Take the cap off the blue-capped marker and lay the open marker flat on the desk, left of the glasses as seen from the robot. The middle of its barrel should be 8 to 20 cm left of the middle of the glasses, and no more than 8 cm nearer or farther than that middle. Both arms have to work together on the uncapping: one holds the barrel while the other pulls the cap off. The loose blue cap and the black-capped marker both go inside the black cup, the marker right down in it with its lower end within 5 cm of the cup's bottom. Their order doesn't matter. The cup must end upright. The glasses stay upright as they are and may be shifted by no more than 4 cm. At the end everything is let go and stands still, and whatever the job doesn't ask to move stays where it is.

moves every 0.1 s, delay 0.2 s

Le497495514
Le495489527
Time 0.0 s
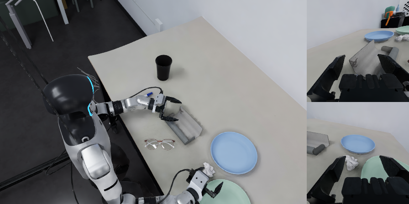C554 R559736335572524565569486429083e480723303 L532739410597512480478517404083e443732407

L501500497e496482534
L501500494497501500500e500480530
L501502495496500500500
L500502496496500500500
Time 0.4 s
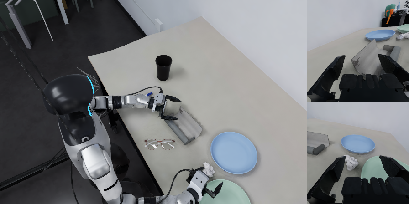C554 R559736335572524565569486429083e480723303 L532738411597512480478520404083e441729415

hold
L501497504
L501497505
L501498505
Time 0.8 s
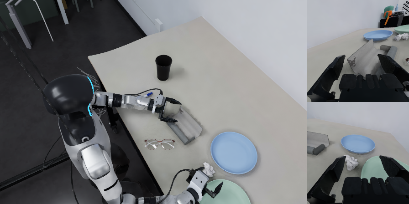C554 R559736335572524565569486429083e480723303 L532740409597512479477517404083e441726418

L501497504
L501497504
L501497504
L501497504
L501498504
L501498504
L501498504
L494493510499494503500
L486488517498488506500
L474483525496481511500
L467481531493476515500
L461489535491475518491
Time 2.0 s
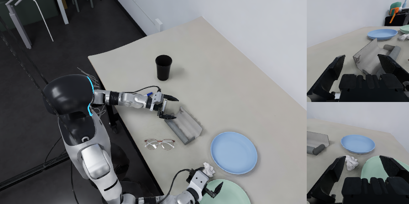C554 R559736335572524565569486429083e480723303 L528738414598517489486515402083e437725421

L458499536490475519491
L456510539489475520485
L456514540489474521489
L457515540489475521486
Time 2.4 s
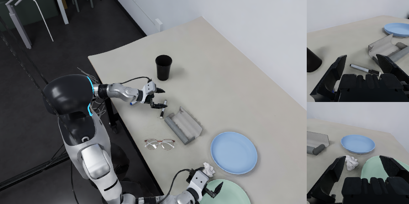C554 R559736335572524565569486429083e480723303 L515735426591538516515506401073e429722425

L457516538489476520491
L464514531491481516491
L471512525492485512495
L483507515496491507500
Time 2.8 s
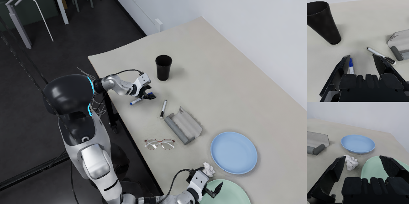C554 R559736335572524565569486429083e480723303 L501740439572561534542501409056e426721426

L491504509498495504500
L496503505
L498502504
L498501504
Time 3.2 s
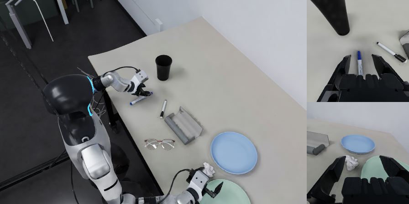C554 R559736335572524565569486429083e480723303 L496742443563568537550501413053e426721426

L498500503
L498500503
L499500503
L499500503
L499500503
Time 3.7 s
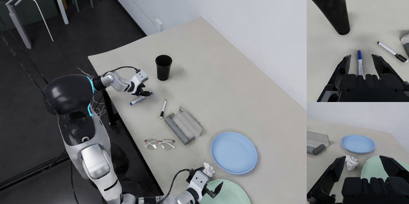C554 R559736335572524565569486429083e480723303 L495742443563568537550501414053e426720426

L498501503
L498501503
L498501503
L498501503
L500507505497498504492
L501514506494497509492
L501523506491496514486
L500528505489495517490
L499526504492496514494
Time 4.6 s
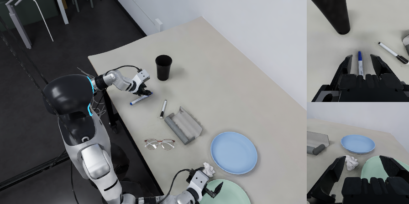C554 R559736335572524565569486429083e480723303 L497744444559573536552501414043e429720427

L498522504494497509500
L498518504497498505500
L501514504499499503500
L501508503500499501465
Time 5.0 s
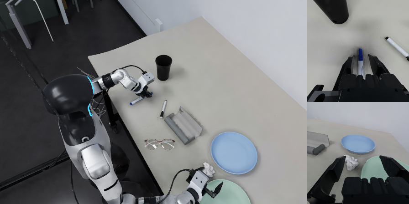C554 R559736335572524565569486429083e480723303 L497751445547583531554500416036e435718427

L500504503500499501465
L499502502499499500480
L499502501499499501488
L499502501499500501488
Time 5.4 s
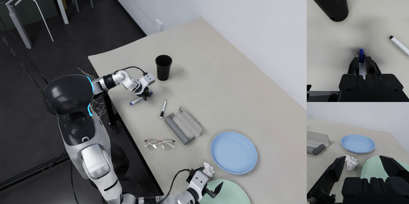C554 R559736335572524565569486429083e480723303 L497754446545584531555501416013e436718427

L498503502500499501488
L498502502
L498502501
L498502501
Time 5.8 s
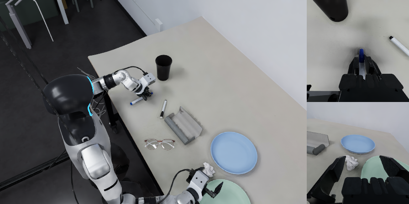C554 R559736335572524565569486429083e480723303 L498754446545584531555501416013e436718427

L498502501
L498502501
L498502501
L498502501
L498502501
L498502501
L498502501
L498502501
L498502501
L499502501
R495495510504498501500 L504491498499499497490
R490491521508495503500 L508479497500498493490
R482482539515491505500 L522461490498496484490
R477477551519488507500 L535448485497494477490
R471474561519486509494 L549446480493492472490
R470474565517486511494 L555448479491491470490
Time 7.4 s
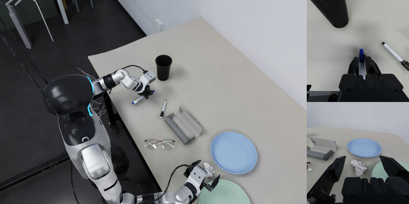C554 R555732344567519572574497433083e479725304 L502747444552579532558495419013e438719426

R467478568509485514485 L559452478490490469490
R466482568503484516488 L559453480490489469490e536502475
R464487569496483518478 L556456481491490471490
R463492569492483519484 L552458483492490473490
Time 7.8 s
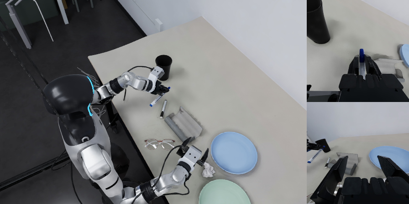C554 R546723366552512584582518446070e481726311 L522730434574560529558464427013e448721420

R464496564489483519478 L540466489495492479490
R465499559489484519485 L531475491497494484490
R473503545490488515487 L517485496500497491490
R479505533492491512493 L508490497501499495490
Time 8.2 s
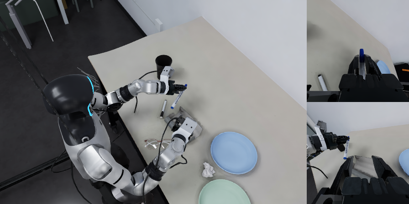C554 R535717390532526591587531461042e491722323 L538718428586540533552440439013e458720412

R488505516495495506500 L503491497502501498490
R492503508498497503500 L503491496
R495502504 L503492496
R496500504 L503492496
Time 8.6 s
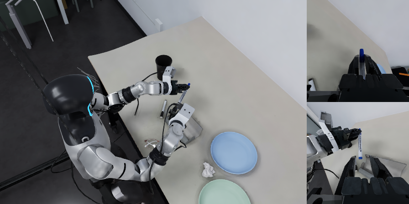C554 R530717400520536591585539466032e495718332 L541717428586537535551437441013e460719410

R496500504 L503492496
R496499504 L503492496
R496499504 L503492496
R496499504 L503494496
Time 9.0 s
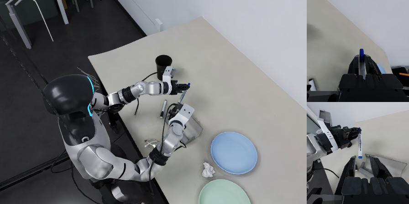C554 R530718400520537591585539465032e495718332 L541717428586537535551437441013e460719410

R496499504 L502496497
R496499504 L501498499
R496499504
R496499504
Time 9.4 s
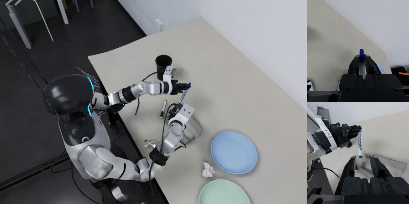C554 R529718400520537591585539465032e495718332 L542715427587536534549438439013e460719410

R498499503
R499499502
hold
hold
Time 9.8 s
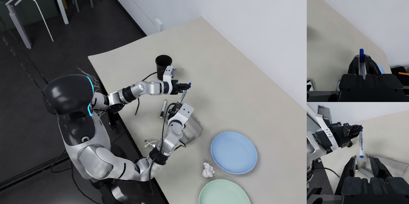C554 R529718400519537591586539466032e495718333 L542715427587536534549438439013e460719410

R499498501
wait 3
R502502508
R504506515500501500500
R507511522
R508513523499502501500
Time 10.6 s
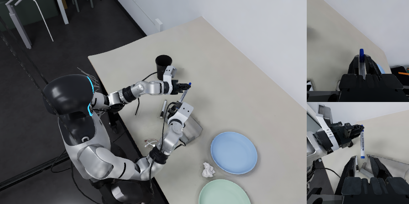C554 R528718402518537591586540467032e495718334 L542715427587535534549438439013e460719410

R507511518
R505509513
R504506510
R504505510
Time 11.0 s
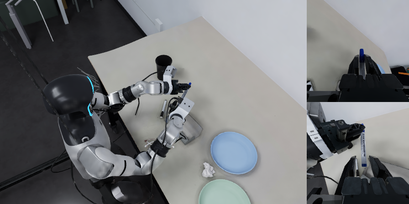C554 R530721410518537591585541466032e495716338 L542715427587535534549438439013e460719410

R503503506499501499468
R502502503499501499468
R501501501500500499483
R501501500500500499488
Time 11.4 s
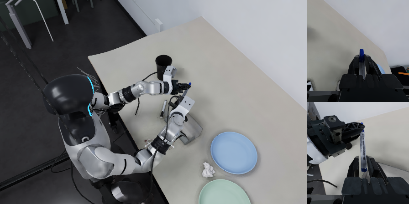C554 R531723412519538591585541465015e495716340 L542715427587535534549438439013e460719410

R500500501500500499488
R500500500500500499488
hold
hold
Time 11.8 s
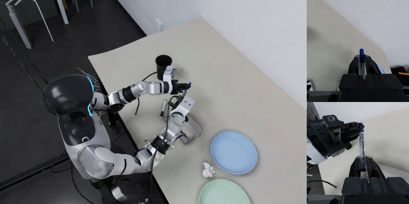C554 R531723413519537591585540465013e495716340 L542715427587535534549438439013e460719410

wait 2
R499501498 L502498502
R497503495 L504497505
R495504493 L505497508
R493505493 L504496513
R490506494499497503490 L503494518499496499490
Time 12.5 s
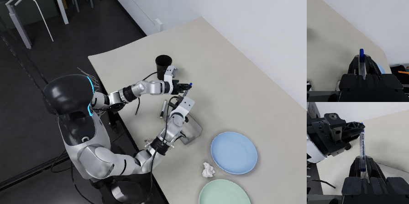C554 R532722412522536591585538464012e495717339 L543715426588536532548438438013e461718410

R490507494499498503490 L502494519500496499490
R496503496 L502498508
R499500498 L500501506
L499500504
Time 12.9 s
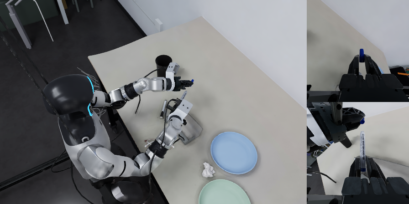C554 R529724410520537591585539465012e494719338 L544713430588535533548437439013e462715411

L499500504
L499500504
L499499504
L499500504
L499500504
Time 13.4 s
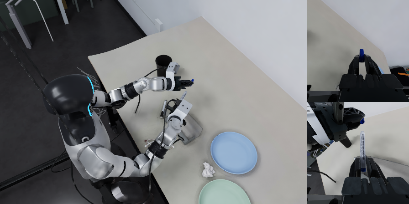C554 R529724409520537591585539465012e494719337 L545713430587535533548437439013e462715412

L499500504
L499500504
L499500504
L500500502
hold
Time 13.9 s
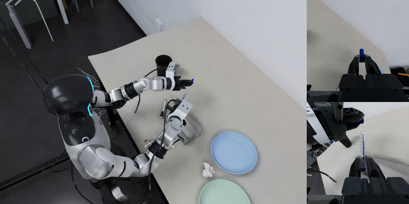C554 R529724409520537591585540465012e494719337 L544713431587535534549437439013e462715412

hold
hold
R494505498497496498490 L494500510503499503490
R487510497494493496490 L489500518506499506490
R476517496490486492490 L480501532510499512490
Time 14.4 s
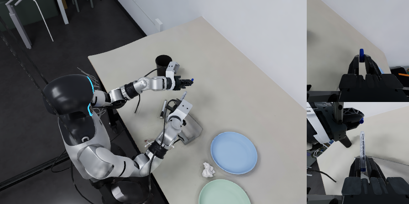C554 R529725409520538590585540465012e494719337 L544713432587536534549438439013e462714413

R468523495487482490490 L474501539513499515490
R465528493484480488490 L469503547515498518490
R462530493483479488490 L467505549516498518490
R462531492483478487490 L466507552517498518490
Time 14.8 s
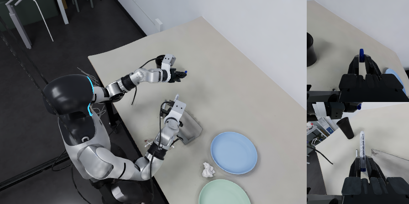C554 R521730407509547588593528476012e495718334 L537713445580542543559455433013e458711419

R462531491483478487490 L466509552517499517490
R465528491484479487490 L468508550515498515490
R467526492485481488490 L471508547514498514490
R475521493488486491490 L478507535511498511490
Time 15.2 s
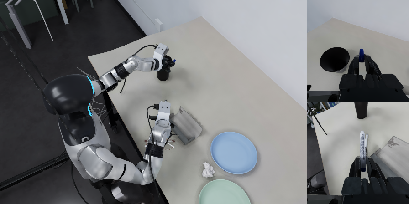C554 R508740405495564577599511497012e496717331 L524714464570547554567483428013e452706428

R482516495491490493490 L483506527508498508490
R492509497495495496490 L490504514504499504490
R498504498498498498490 L494501508
L498499504
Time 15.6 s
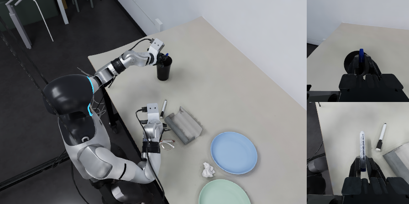C554 R499747402489574566599502514012e497716331 L517716476563548561569500428013e448702431

R502499500 L498500503
R503499500 L497500504
R503499500 L497500503
R503499500 L497500503
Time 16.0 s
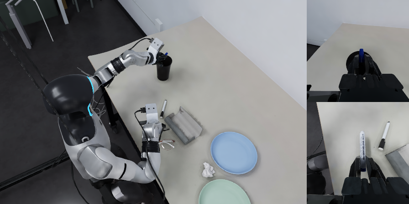C554 R498747402489575565599502516012e497716332 L517716477563547562569501428013e448702431

R503500501 L497500503
R503500501 L497500503
R503499501 L497500503
R503499500 L498500502
R503499500 L499500502
R503499500
R503499500
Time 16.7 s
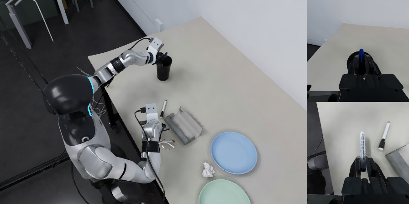C554 R498747402489575565599501516012e497716332 L516716477563547562570501428013e448702431

R503499500
R503499500
R503500500
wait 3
R500504500 L501508501496500503490
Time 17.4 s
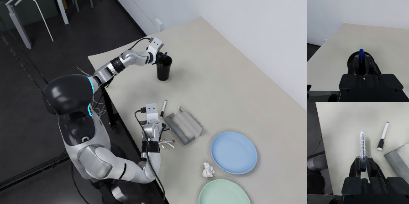C554 R499747402489575565599501515012e497716332 L516716477562547562570501429013e448701431

R500508501 L502517502493500507490
R500512501 L502523502491500510490
R500514500 L501527502491500511490
R499514500 L499520502495500508490
R499513501 L498513501498500505490
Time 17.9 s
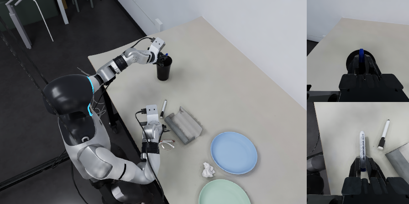C554 R499750402490575565599501514012e496717331 L517720478559555558570500429013e451698430

R499508501 L500505499
R499504501 L501502498
R498502500500499500518 L502501498500501501514
R498502500500499500518 L502501498500501501511
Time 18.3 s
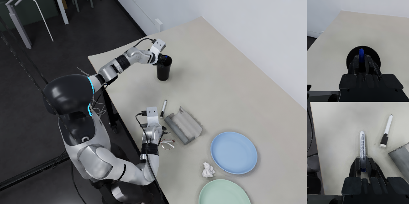C554 R500753402490575565599501514012e495718331 L516724479556560557571501429013e454696430

R498502500500500500513 L501501498500501501508
R499502499 L502500497
L502500497
L502500498
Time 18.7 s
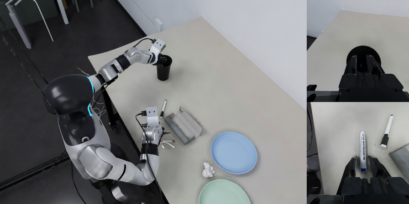C554 R499754402490575566599501515029e495718331 L516724479556561556571501429023e454696429

L502500497
R499490497502499501500 L497492493
R499480495504499501500 L492484488
R502467488508502502500 L488476476
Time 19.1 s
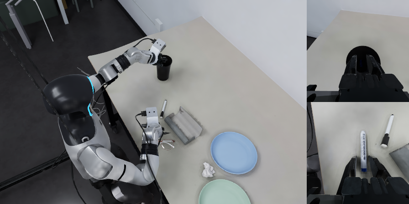C554 R499753402490575566599500515029e495718330 L516723479556561557571501429023e453697430

R503460483511504502500 L486474466500502499500
R513462468514511501500 L492490451501502498505
R521466458515516500500 L497507442502501497505
R527469450516521498500 L503519436502501495506
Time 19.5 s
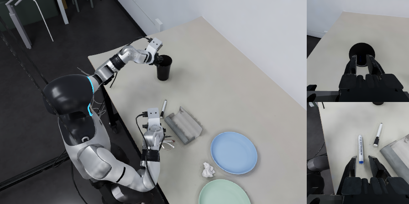C554 R501744396492568573599500510029e495718322 L511718472554561558572503430024e449701431

R529467451517521497500 L502519439504500494500
R528468454517520496500 L503521440504499495506
R528469457516519496500 L503523440504499496505
R521475468512514497500 L502525440505499496506
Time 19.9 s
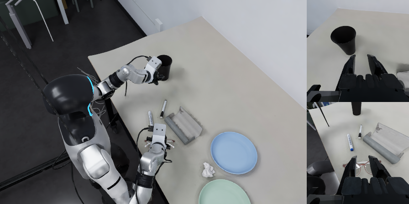C554 R510736378513556582599501484029e485720305 L512726450557558558571501429031e448718423

R516481476509510497500 L502527440505499496500
R508489488505505498500 L502525443505499497505
R503495495 L503523446505500497500
R500498500 L502518458504500498500e496514465
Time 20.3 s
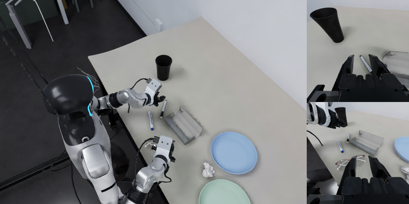C554 R518729366529544585594500467029e477720297 L512736429558554561572501430038e446729410

L501515468503500499500e496510469
L500508482
L500503491
L500502492
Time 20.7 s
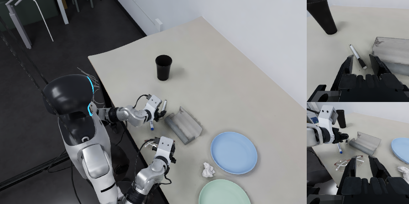C554 R518728366531543585594500466029e476720296 L513742416559550564573501432040e445733400

L500503492
L500502492
L500503492
L500503492
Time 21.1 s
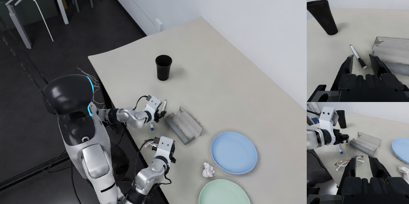C554 R518728366530543585594500466029e476720296 L513742416558549565574502432040e445734399

L500503492
L500503492
L500503492
L500502494
L500501497
hold
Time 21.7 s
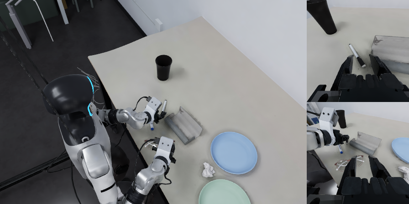C554 R518728366530543585594500466029e476720296 L513743414559549564573502431040e445734398

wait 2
L500505499495501504500
L499511499491501508500
L499517500487501512494
L499520501485501514494
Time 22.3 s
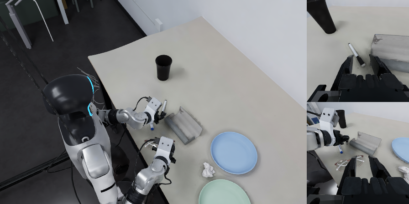C554 R518728366530543585594500466029e476720296 L513744414558552562572502431040e445734398

L500519502488500511495e510497491
L500517502492500508500e506498490
L500514504497500504500
L500514506499500503500
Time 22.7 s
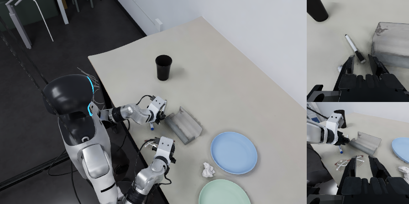C554 R518728366530543585594500466029e476720296 L513750413551569552571501430034e449732396

L501508502499500501467
L501504501499499500467
L501501500499500500482
L500501500500500500487
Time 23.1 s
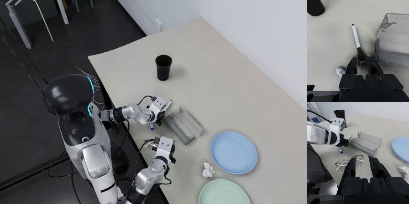C554 R518728366530543585594500466029e476720296 L513754415548571551571502430017e449732395

L500501499500501501487
L500501500500501501487
hold
hold
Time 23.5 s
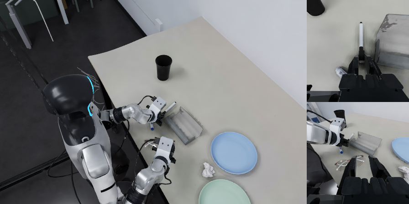C554 R518728366530543585594500466029e476720296 L513754415548571551572501430014e449732396

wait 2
L500492505507502495490
L501482511513503489490
L502464518525507480490
L506450521532511475490
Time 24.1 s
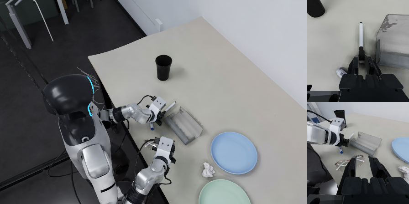C554 R518728366530543585594500466029e476720296 L512753417550568553571503429014e447733397

L506441523539514484490
L506438523542515494490
L504443522543513507490
L501449522543510515490
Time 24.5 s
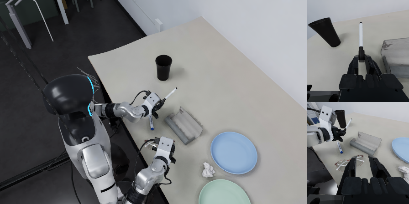C554 R518728366530543585594500466029e476720296 L513738426569532565562520424014e440732408

L501453521542509519490
L499455524543508520490
L499456524543507521490
L500456524542507520490
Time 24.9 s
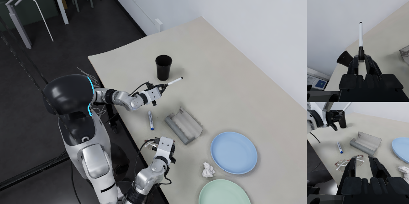C554 R518728366530543585594500466029e476720296 L515719434576509565543568440014e443720422

L500460526540508523490
L500464528539508525490
L501475528535509530490
L502484529532509534490
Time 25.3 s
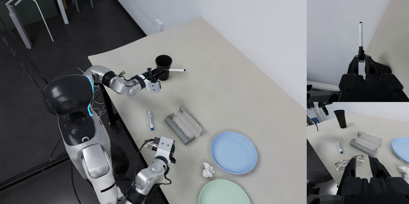C554 R518728366530543585594500466029e476720296 L515703444581498558515597482014e441699434

L501494532529507538490
L501499532528507540490
L500499533529507541490
L500496535529506541490
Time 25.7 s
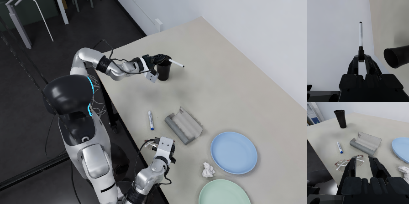C554 R518728366530543585594500466029e476720296 L515696454586512550475595520014e434679435

L499495536529506541490
L498493537529505541490
L496490538528505539490
L495489538527504537490
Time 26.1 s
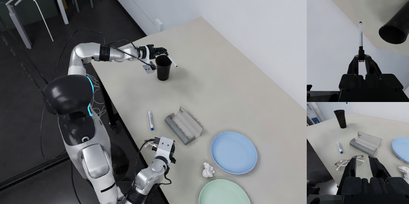C554 R518728366530543585594500466029e476720296 L516696464578538549439559552014e435672433

L493489534520502528490
L492489528515500520490
L492488519508498509490
L495489511504498502490
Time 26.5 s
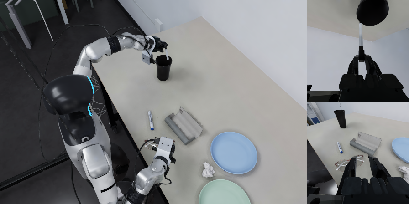C554 R518728366530543585594500466029e476720296 L516695474563553557428512569014e446668429

L497490506
L500490503
L500490502
L500490502
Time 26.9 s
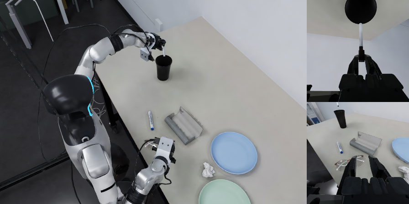C554 R518728366530543585594500466029e476720296 L514695477559555560427503569014e449668427

L500490502
L501490502
L501490502
L500489503500499497490
L500490503500499497490
L500490503500499497490
L501491502
L500491502
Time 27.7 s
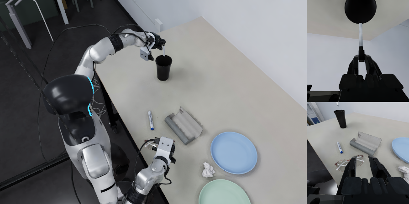C554 R518728366530543585594500466029e476720296 L514695477559555560427504569014e449668427

L500491502
L500492501
L501491501
L501491501
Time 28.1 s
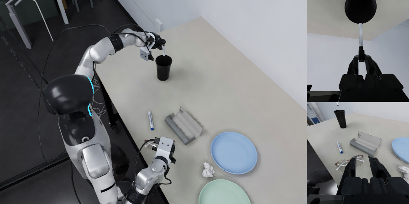C554 R518728366530543585594500466029e476720296 L514695477559555559427504569014e449668427

L501490502501499497490
L501490502501499497490
L501490502501499497490
L504499503501500498490
L508508503500501500490
L507521504
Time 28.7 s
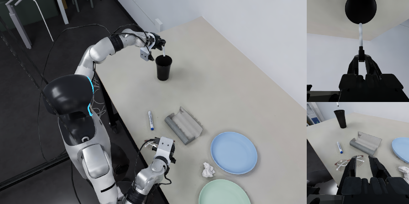C554 R518728366530543585594500466029e476720296 L514695477559555559427503569014e450668427

L503528505
L501532504501500499490
L502533500
L502528500
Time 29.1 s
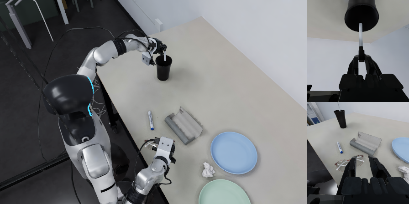C554 R518728366530543585594500466029e476720296 L516705478558557558428502570014e451672428

L502524501
L503516502
L503510502
L503506501
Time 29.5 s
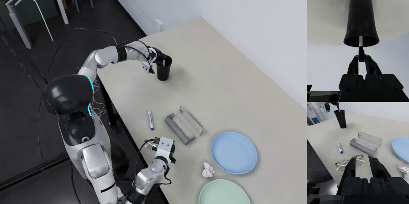C554 R518728366530543585594500466029e476720296 L515718477558557558429501570014e450677430

L503506501
L503502501
L503497502
L502494502500500499514
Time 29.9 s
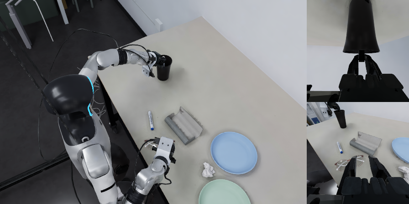C554 R518728366530543585594500466029e476720296 L516723477558557558429501570014e451680431

L501494502500500499511
L501495503500499499508
L501494503
L501493503
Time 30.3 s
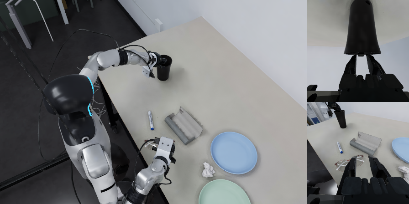C554 R518728366530543585594500466029e476720296 L516724477558557558429501571024e451680430

L500494503
L496487499
L493479495
L490472489
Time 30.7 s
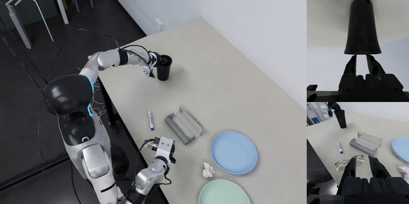C554 R518728366530543585594500466029e476720296 L516723477558557558429501570024e451680431

L489470485
L486468481
L484468477
L487474479
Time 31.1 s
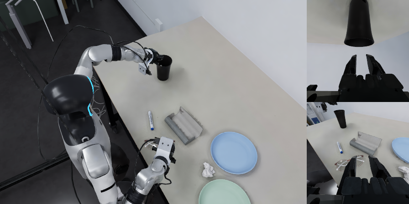C554 R518728366530543585594500466029e476720296 L511714474558557559428501569024e444674432

L491479483
L497487490
L501491495
L503494497
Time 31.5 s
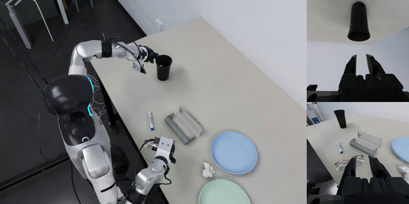C554 R518728366530543585594500466029e476720296 L505707469557557559428501569024e436669432

L503493499
L503493499
L503493499
L504493499
L504493499
L503493499
L503493499
L503493499
L504493500
L504493500
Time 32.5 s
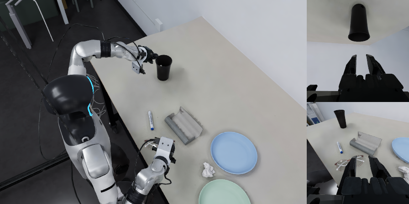C554 R518728366530543585594500466029e476720296 L505707468557558558428500570024e435669432

L503494500
L502495500
L502495500
L502495500
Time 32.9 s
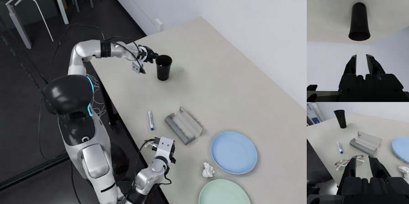C554 R518728366530543585594500466029e476720296 L505706468558557558428501570024e435669432

L502495500
L502495500
L502495500
L502495500
L501496500
L501498500
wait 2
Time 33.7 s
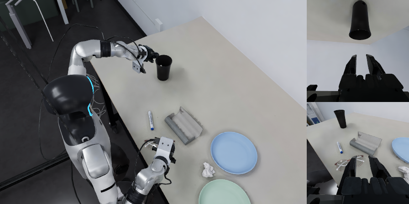C554 R518728366530543585594500466029e476720296 L506705468558556558428502570024e435669432

hold
hold
hold
hold
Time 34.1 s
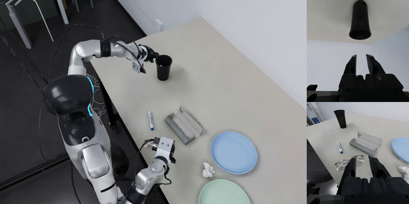C554 R518728366530543585594500466029e476720296 L506705468558556558429502570024e435669432

hold
hold
hold
hold
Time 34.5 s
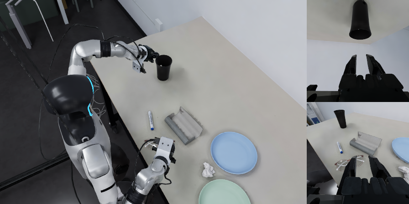C554 R518728366530543585594500466029e476720296 L506705468559556558428502570024e435669432

hold
hold
hold
hold
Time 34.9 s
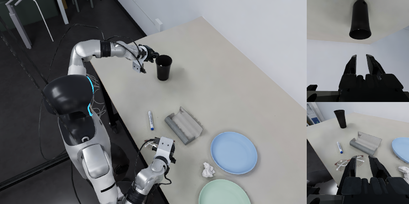C554 R518728366530543585594500466029e476720296 L506705468559556558428502570024e435669432

done
